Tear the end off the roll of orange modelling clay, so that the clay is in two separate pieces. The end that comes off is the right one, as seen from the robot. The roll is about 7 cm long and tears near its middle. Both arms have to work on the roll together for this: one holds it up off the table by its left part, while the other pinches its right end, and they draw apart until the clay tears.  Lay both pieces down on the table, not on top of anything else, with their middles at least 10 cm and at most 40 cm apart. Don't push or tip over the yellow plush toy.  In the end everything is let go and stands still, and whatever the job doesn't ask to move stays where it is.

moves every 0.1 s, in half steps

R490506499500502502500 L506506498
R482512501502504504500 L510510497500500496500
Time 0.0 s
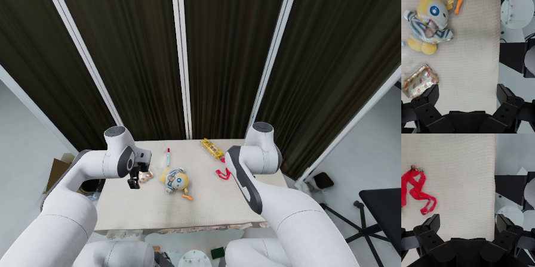C548 R556698348500600497501497400085e556612232 L429701345501600497502497400085e431612229

R456530502502508508500 L524524493500500492500
R432548500503510514500 L537538490501498486500
R434550496501510512500 L539542488501498486500
R428558496501512512491 L543548486501498484491
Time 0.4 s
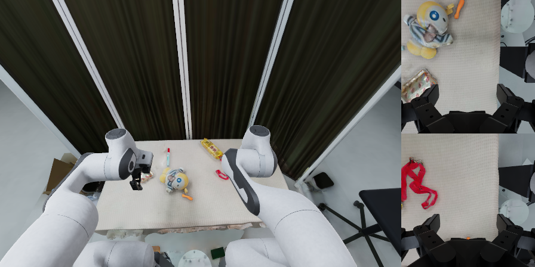C548 R549702348495600499498499400084e557612232 L432704344504600497502497400085e431612229

R424562498501514514491 L547552485501498482491
R416568499503514516492 L551556485503498480492
R414574497501514518500 L551558483501498478496
R414578495501516518500 L551560481501498478500
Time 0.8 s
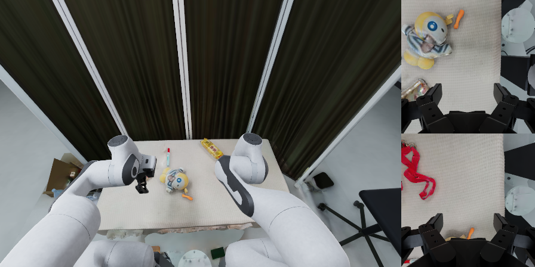C548 R538710348487599502492501400076e558611234 L438710343511599498503498400074e429612229

R416578495501516518500 L549560483501500478500
R418578497501516518491 L549560483501500478495
R420578498501516516491 L549562485501500478495
R422578496499516516492 L547562485501500478495
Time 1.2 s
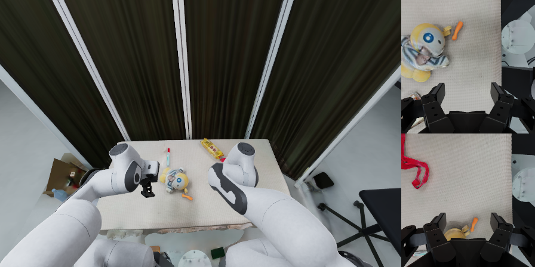C548 R526720349478597506485503401067e559609240 L445718341520598500504499400068e427612230

R422580496499516516500 L545566486501500478495
R424582496499516516500 L543566486499500478495
R426584496499516516500 L543568486499500480500
R428588496499514514492 L541570488499500480500
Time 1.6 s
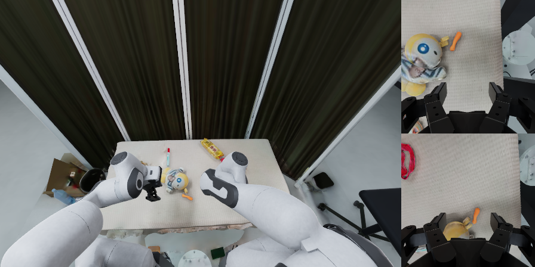C548 R514730349470595510476503403067e559606250 L450725339530596502505501400063e424611233

R432590496501512514492 L541570488499500480500
R436592498501512514492 L539570488497500482500
R442594501501510512495 L537572488497500482491
R444594505501510510495 L535572488497500482491
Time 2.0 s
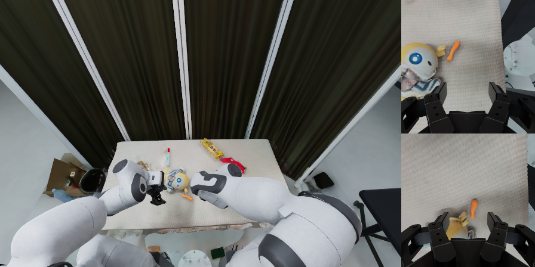C548 R504741347461591514469501405056e555604265 L456733338539592503505501400058e421609240

R445588511502510508500 L531570488499500484492e499478592
R459570518502506504500 L521558489499500490500e506482576
R467562520502506504500 L515552491498500494500
R473554521502506504500 L512546493498498494500
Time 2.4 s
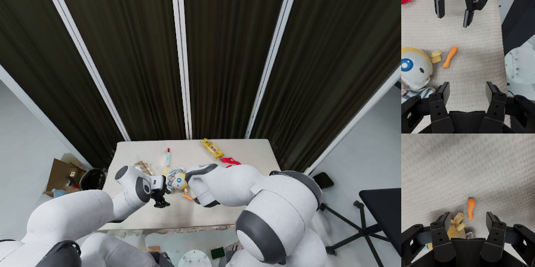C548 R497750347457589517464500407054e546606278 L460740337545589503506501400054e420606249

R475548517502506504500 L512542495498498494500
R475542511 L510538493498500494500
R478538507502502504500 L508536492
R478534505 L506532494
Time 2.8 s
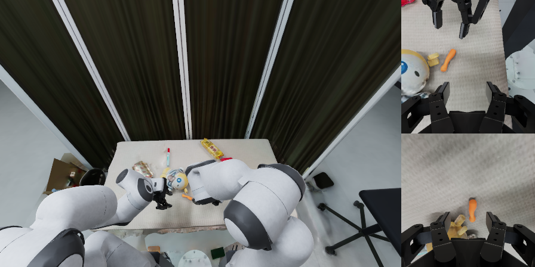C548 R494755348456588519462500408054e540608284 L462743336548588504506501400054e420606254

R484526505 L502526496498500498500
R486524505500502502500 L502524498498500498496
R484524505 L502524500
R482526503502502504500 L504524500
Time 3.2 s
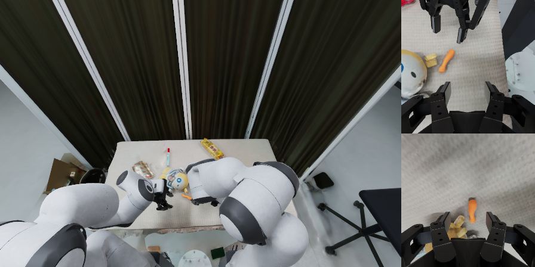C548 R493757349455587520460500408054e538609287 L463745336549587504506501400050e420605256

R484526501 L504524500498500498500
R488524501 L502522502e524494539
R492520504 L500520504e524496535
R494516504 L498516504
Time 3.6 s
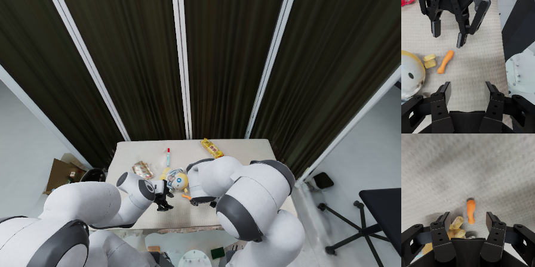C548 R491759348455587520460500408054e537610288 L463746335551586504506501400050e421605258

R494512504 L498514504
R496512504 L498514504
R496512504 L498512504
R496512502 L498514504
R496512502 L498514502
R496512502 L498514502
R496512502 L498514502
R496512502 L498512502
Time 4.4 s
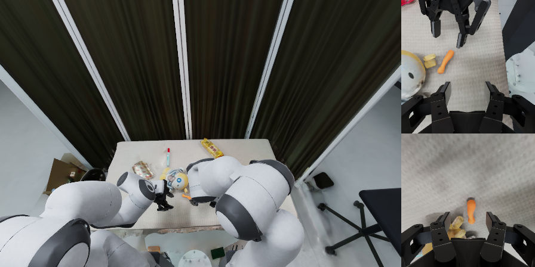C548 R491759348454587520460500408054e536610289 L463746336551586504506501400050e421605259

R496512502 L498512502
R498508502 L498512502
R498506502 L500510502
L500508502
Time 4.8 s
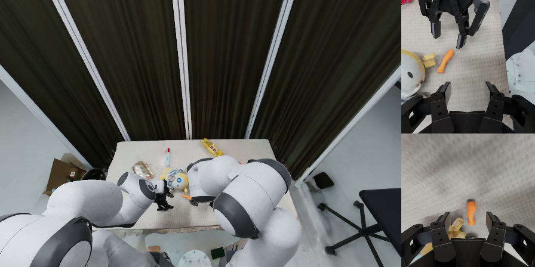C548 R491760349455587520460500408054e535610290 L463747336550586504506501400050e422605260

L500508502
L500508502
L500508502
L500508502
L500508502
L500508502
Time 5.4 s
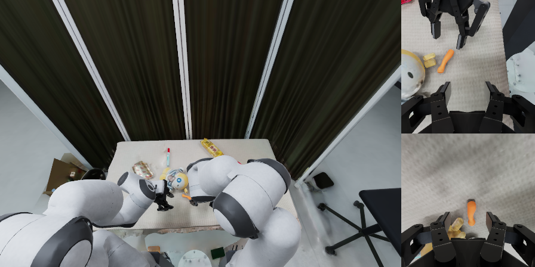C548 R491760349454587520460500408054e535611290 L463747336550586504506501400050e422605260

L498508502
L498506502
hold
hold
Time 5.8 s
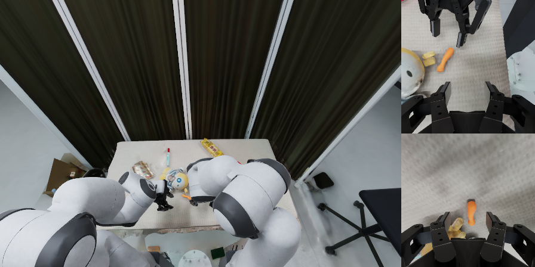C548 R491760349454587520460500408054e535611290 L463748336550587503506500400050e423605262

hold
hold
hold
hold
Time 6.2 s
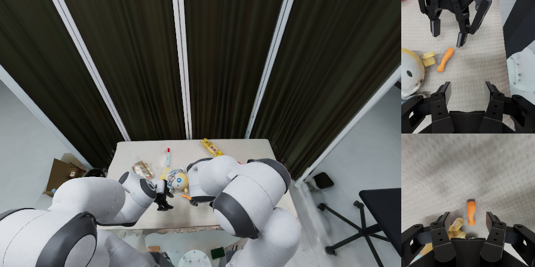C548 R491760349454587520460500408054e535611290 L463748336550587503506500400050e423605262

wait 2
R494508500500500500493
R486516499500498500493
R482526501500498500491
R482532501
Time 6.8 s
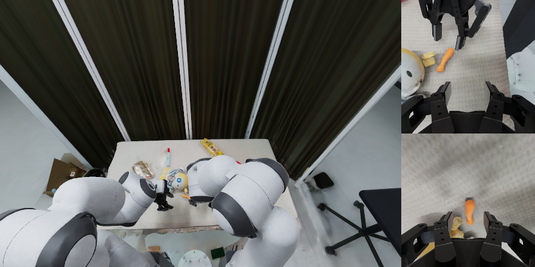C548 R489761348453586520461501408046e534611291 L463748336550587503506500400050e423605262

R486534503
R490530503
R494528504
R494524504498498498500
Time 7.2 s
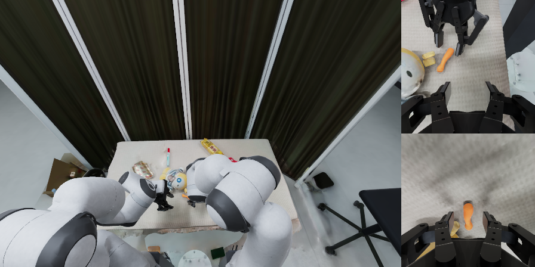C548 R487765349454586520461500408044e530613294 L463748336550587503506500400050e423605262

R494524504
R494520504
R496518502
R498514502
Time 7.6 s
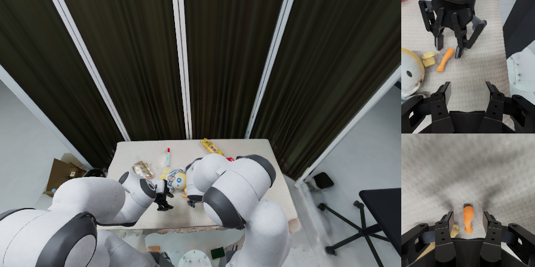C548 R486767349454587519462500408044e529615296 L463748336550587503506500400050e423605262

R500508500
R500506500
hold
hold
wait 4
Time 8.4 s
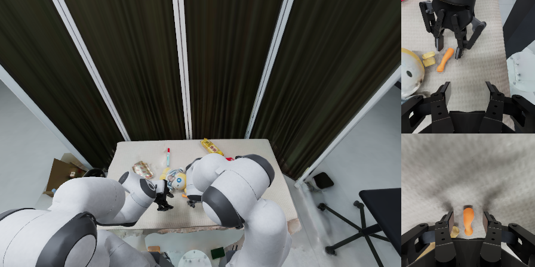C548 R486768349454587519462500408044e528615296 L463748336550587503506500400050e423605262

hold
hold
hold
hold
hold
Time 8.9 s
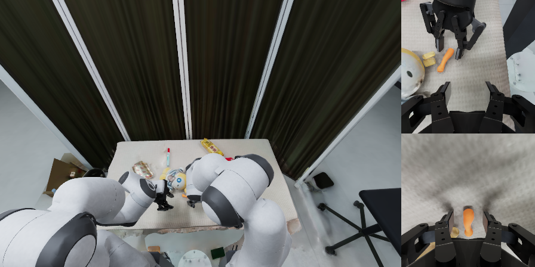C548 R486769349454587519462500408044e528615297 L463748336550587503506500400050e423605262

R500498500500500500460
R500498500500500500460
R500498500500500500460
R498500496500498500472
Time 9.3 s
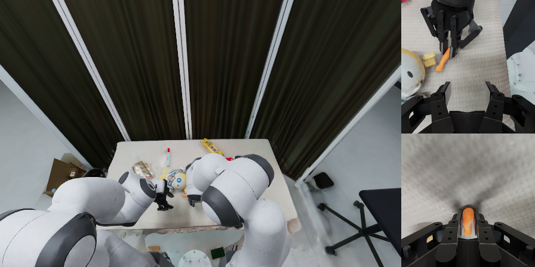C548 R486768350454587519462500408016e528615296 L463748336550586503506500400050e423605262

R500500496500498500484
R500500496500498500484
R500500496500498500484
R500500496
R500500496
R500500496
R500500496
R500490492500494500490 L504502498
R499482488500488500490 L508502498
R503462476500474500490 L520506499
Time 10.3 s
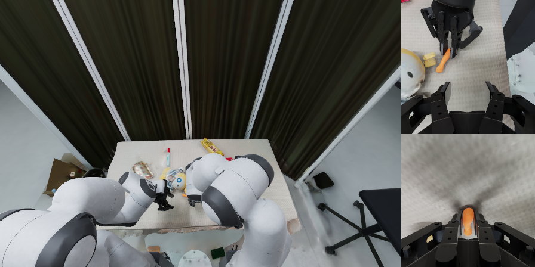C548 R486768350454587518465501406016e528615296 L463748336551586504507500400050e423605262

R510442465498462502490 L530510500
R525428451496458504490 L544518502
R539418442498456504490 L552524505
R551422439498458504490 L557534511500502508500
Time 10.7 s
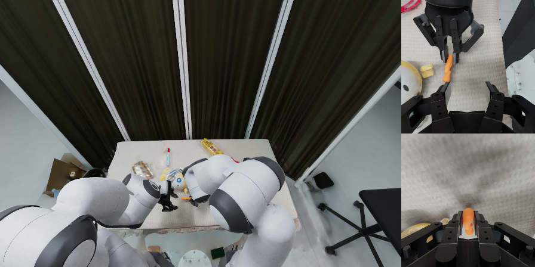C548 R488763346452587506488501401016e534612292 L470747335554584505508501400050e424604263

R555432441500462504490 L557540515497504510500
R547446453498474504490 L543540516497504512500
R538462462498484502490 L535542518497504512500
R528472471498490502490 L529540518497502510500
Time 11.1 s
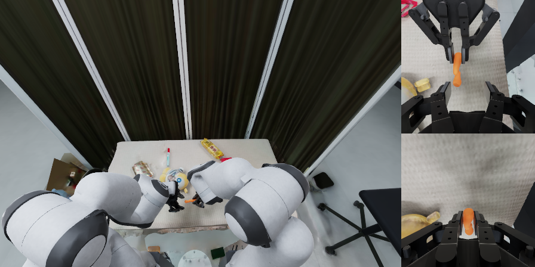C548 R493757341450587499503501400016e542608285 L478749335553584504507501400050e429604269

R521480477498494500490 L527536516497502510500
R519482481498494500490 L523534515497502510500
R519482485 L517530515499502510500
R517482489 L515528515499502510495
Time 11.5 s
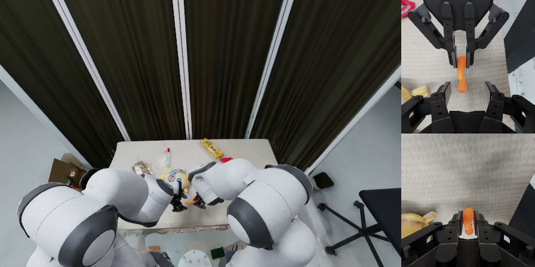C548 R494757339450587498506501400016e543607284 L482751336553585503507500400050e433605272

R515482491 L513528513500502508495
R515482491 L515528513500500508500
R515482491 L515530511500500508500
R515482491 L513528511499502510500
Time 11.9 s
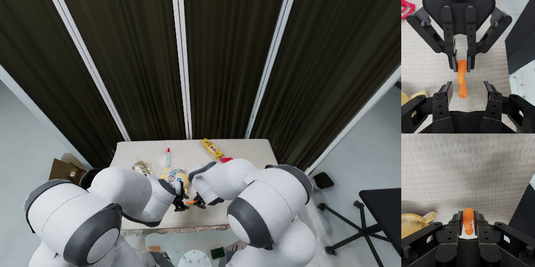C548 R495757339450587497506501400016e544607283 L484752336553585504507500400046e434605274

R515482491 L507528510499502510500
R511482491 L503526512499502510500
R506484492 L501524512500502508500
R500490494 L499522510500502508500
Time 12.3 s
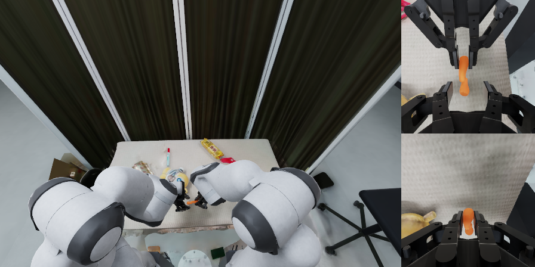C548 R496755338450586497506501400016e546606281 L485752337553585503507500400046e435605275

R498496496 L499522510500502508500
L499522510500500508500
L499522510500500508500
L499522510500502508500
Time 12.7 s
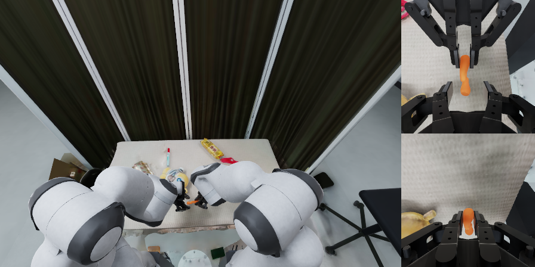C548 R496754338450586498506501400016e547606280 L485752337553585503507500400046e435605275

L499522510500502508500
L499522510500502508500
L500522508500502508500
L500522508500502508500
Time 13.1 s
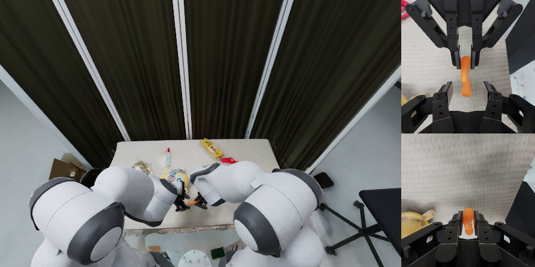C548 R496754338450586497506500400016e546606280 L485752337553585503507500400046e436605275

L500522508500502508500
L500522508500502508500
L500522508500502508500
L500520508500502508500
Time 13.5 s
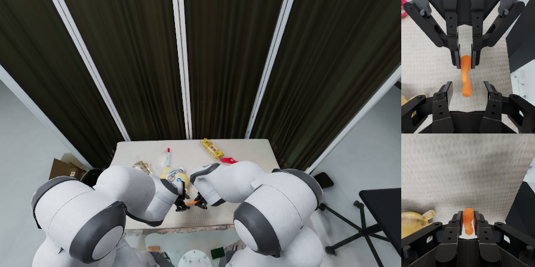C548 R496754338450586497506500400016e546606280 L485753337552586503506500400046e436605276

L498516508500500506500
L498510506
L498504504
hold
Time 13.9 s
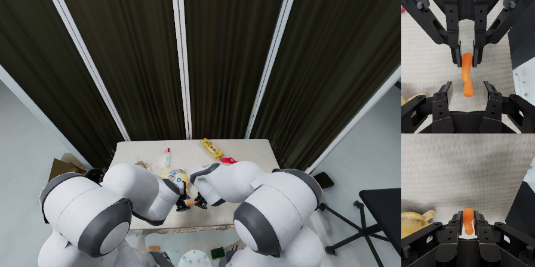C548 R496754338450586497506500400016e546606280 L485755337550587503506500400046e439606278

hold
hold
L498498502500500500460
L498498502500500500460
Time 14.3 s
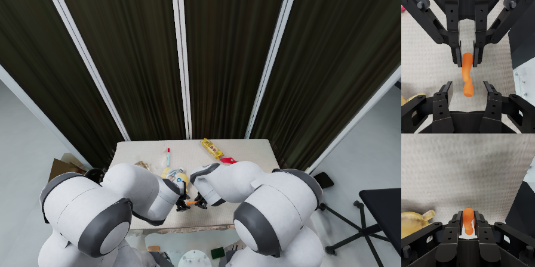C548 R496754338450586497506500400016e546606280 L485755338550587503506500400037e439606278

L498498502500500500460
L498498502500500500470
L498498500500500500481
L498498500500500500481
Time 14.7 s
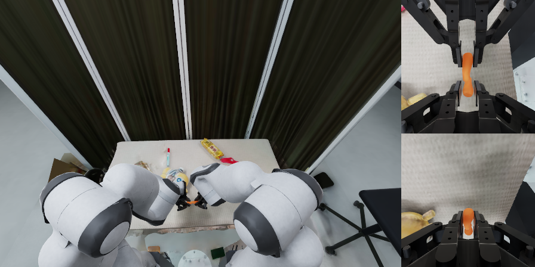C548 R496754338450586497506500400016e546606280 L485755338550587503506500400019e439606278

L498498500500500500481
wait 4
R508502500 L494498500
R516502501 L488498499
R532502502 L476498497
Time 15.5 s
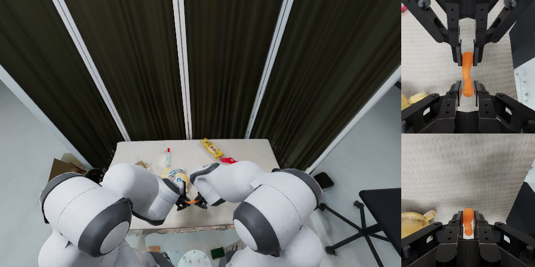C548 R497754338450587497506501400016e546606281 L485755338550587503507500400019e438606278

R546502501 L464498496
R562500499 L450498493
R570498496 L441498487
R568508494 L439512485
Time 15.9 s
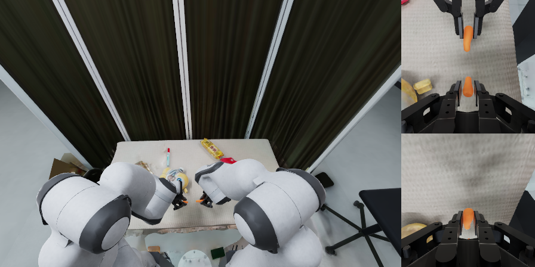C548 R505756340453588498505500400016e547606282 L478756339548588504508500400019e437606279

R559518489500498508490 L445522483
R539514486500496508490 L461518482498504496490
R523524487500496508490 L477528485
R509530488500496508490 L487534487
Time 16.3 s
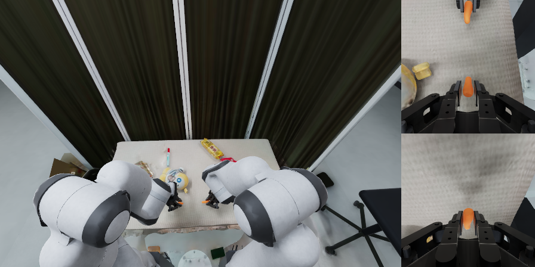C548 R512759340453588497505499400016e548607284 L473759338549587504506501400019e437606280

R502532492502498508490 L493540488
R498528498502498508490 L494538494
R496522504502500508490 L498534500
R492518508502500508490 L500528506
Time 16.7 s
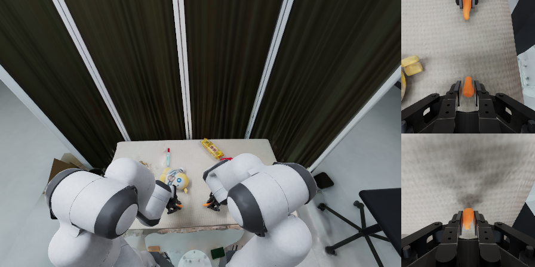C548 R514764338454588496506498400016e545608289 L471763336548588503505500400019e440607284

R492514508504500508490 L502526506
R492514508503500510490 L502524506
R492508506503500510490 L502520506
R490506505503500510490 L502518504
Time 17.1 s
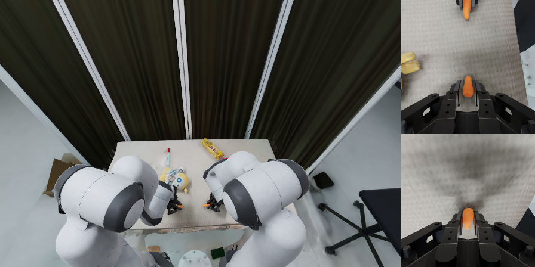C548 R514767338453588495506498400016e543610292 L471766336548588503505500400019e443609288

R490506507504500508490 L502518504
R490502507504500508490 L504514504
R490498507504500508490 L504510504
R490498505504500508490 L504508504
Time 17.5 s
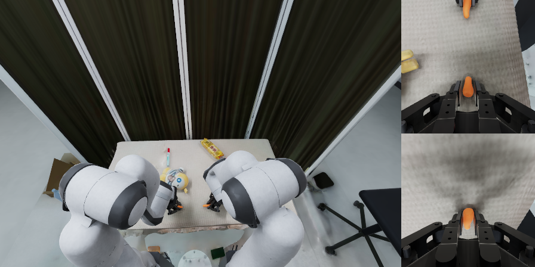C548 R514768338453588495506498400016e542610294 L471767336548588502505500400019e444609289

R490498505504500508490 L504506504
R490498505504500508490 L504504504
R490498505504500508490 L504504504
R490498505504500508490 L504504504
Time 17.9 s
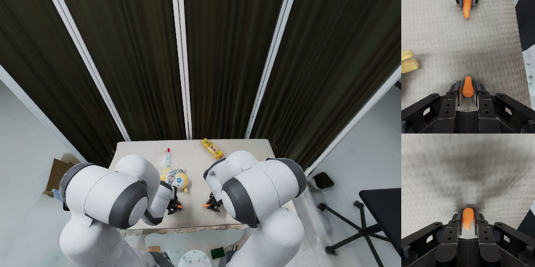C548 R513768338453588496506498400016e542610294 L471767337548588503505500400019e444609289

R492498506504500508490 L504504502
R496498506504500506490 L504504502
R500498504 L502504502
L502504502
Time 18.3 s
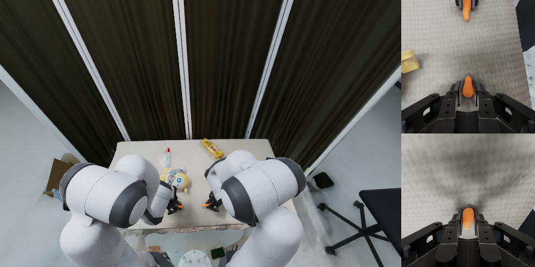C548 R513768339450587497506500400016e542610294 L471767337548587503506500400019e444609290

L502504502
L504504502
L504504500
L502504500
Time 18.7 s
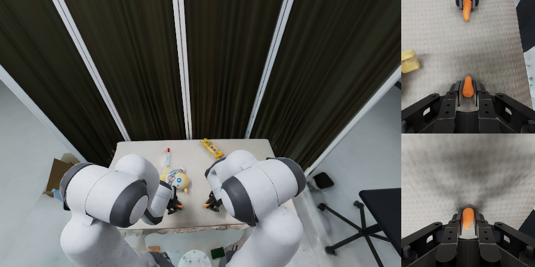C548 R513768339450587497506500400016e542610294 L471768337549587503506500400019e444610290

L502504500
L504502500
L504502500
L504502500
R500498500500500500530 L504502500500500498527
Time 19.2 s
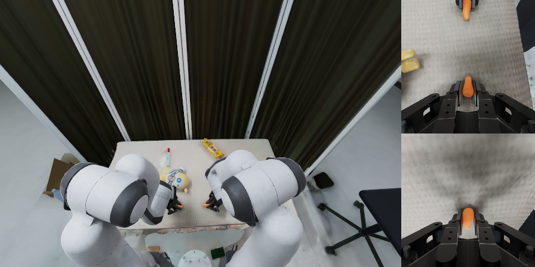C548 R513768339450586497506500400016e542610294 L471768337549587503506500400019e444610290

R500498500500500500530 L504502500500500498527
R500498500500500500530 L502502498500500498527
R500498500500500500520 L502502498500500498518
R500498500500500500508 L502502498500500498506
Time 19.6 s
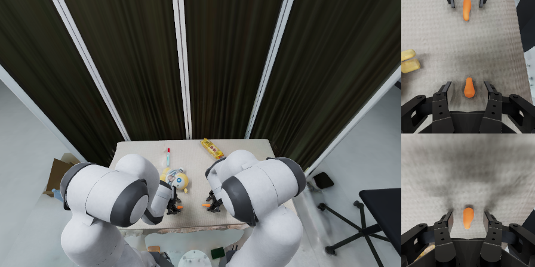C548 R513768339450586497506500400046e542610294 L471768337549587503506500400046e444610290

R500498500
R498498498 L502502498
R500498498 L502502498
R500498498 L502502498
R498498498
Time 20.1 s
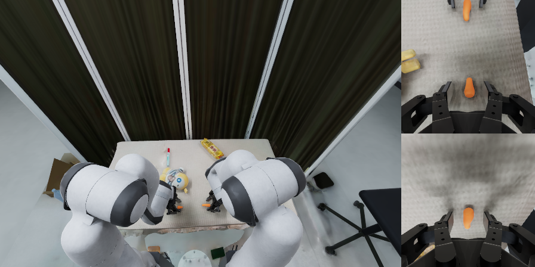C548 R513768339450586497506500400046e542610294 L471768337550587503506500400046e444610290

R498498498
R498498498
R500478498500500500508 L502482500500500500508
R502458498500500500508 L500462500500500500508
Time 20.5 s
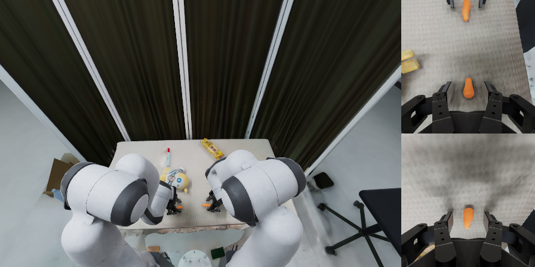C548 R513768339450586497507500400050e543610293 L471768337550587503506500400050e443609289

R514416499500500500527 L486418499500498500528
R526376497500502500520 L474376499500498500520
R534366494500504500530 L464362494502498498530
R537368486504506504518 L459364486506496496517
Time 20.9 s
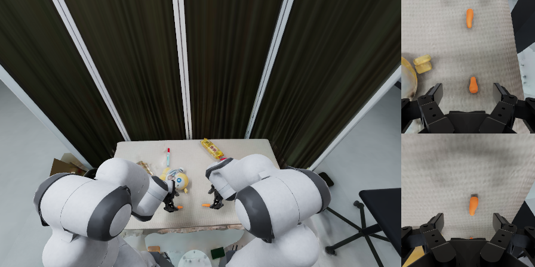C548 R516756342452587495508499400078e551606283 L469757340548588500505497400079e435606280

R527406477504506504511 L467400476508496494511
R520446473 L480440471506498496500
R510478472 L492470469
R505496476 L497488474
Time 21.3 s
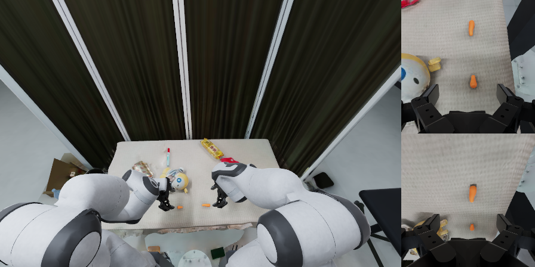C548 R518746341448586499506502400085e559604268 L466747339550586504506501400085e425604265

R505500482496500496500 L497494480
R505500486 L497494482
R505498488 L497494484
R505498488 L497494484
R505498488 L497494484
R505498488 L497494484
R505498488 L497494484
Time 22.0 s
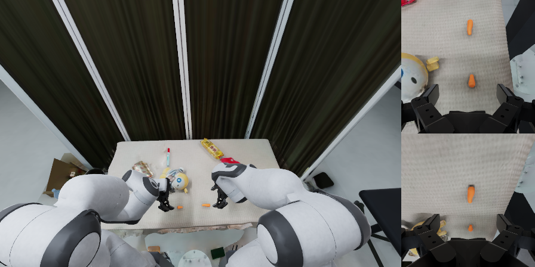C548 R519747340449586498507501400085e559604268 L465748338550587503506500400085e425604264

R503498490 L499492486
R502496492 L501490490
R500494494 L500490494
R500494496 L500492496
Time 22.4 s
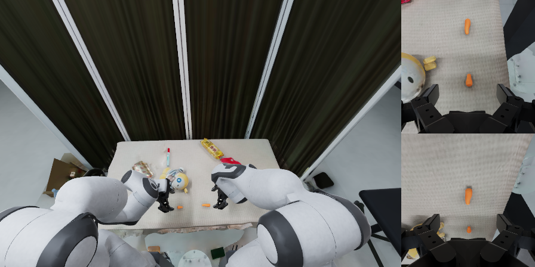C548 R519747340450587497506500400085e559604268 L465747337549587503506500400085e424604263

R498494498 L500494498
R498494498 L500496498
R498494498
R498494498
R498494498
R500494498
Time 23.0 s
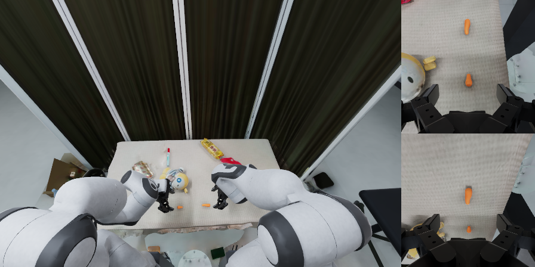C548 R519747339450587497506500400085e559604268 L465747337549587503506500400085e423605262

R500494498
hold
hold
hold
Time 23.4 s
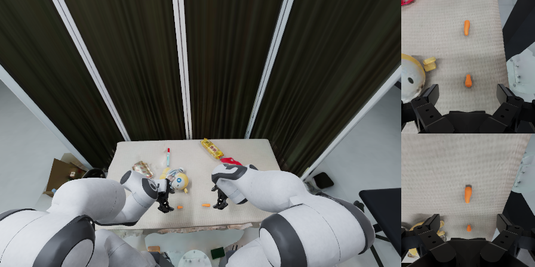C548 R519746339450586497506500400085e560604267 L466746336550587503506500400085e423605261

hold
hold
hold
hold
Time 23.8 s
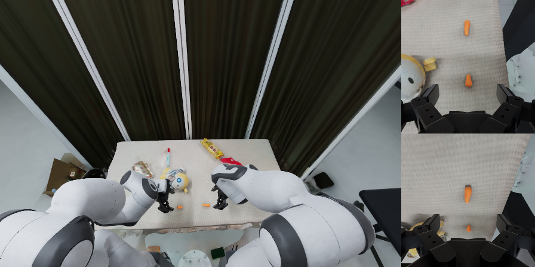C548 R519746339450586497506500400085e560604266 L465746336550587503506500400085e422605261

hold
hold
hold
hold
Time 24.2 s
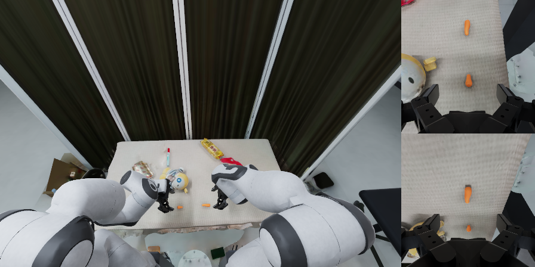C548 R519746339450586497506500400085e560604266 L465746336550587503506500400085e422605261

hold
hold
hold
hold
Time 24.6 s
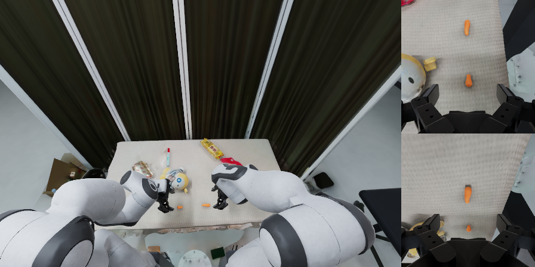C548 R519746339450586497506500400085e560604266 L465746336550587503506500400085e422605261

hold
hold
hold
hold
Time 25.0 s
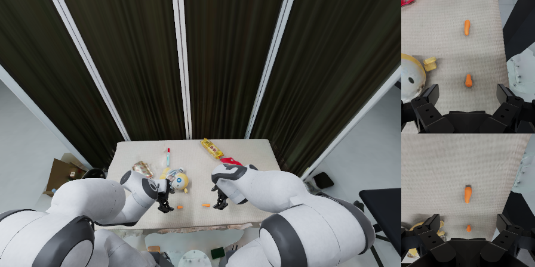C548 R519746339450586497506500400085e560604266 L465746336550587503506500400085e422605261

done
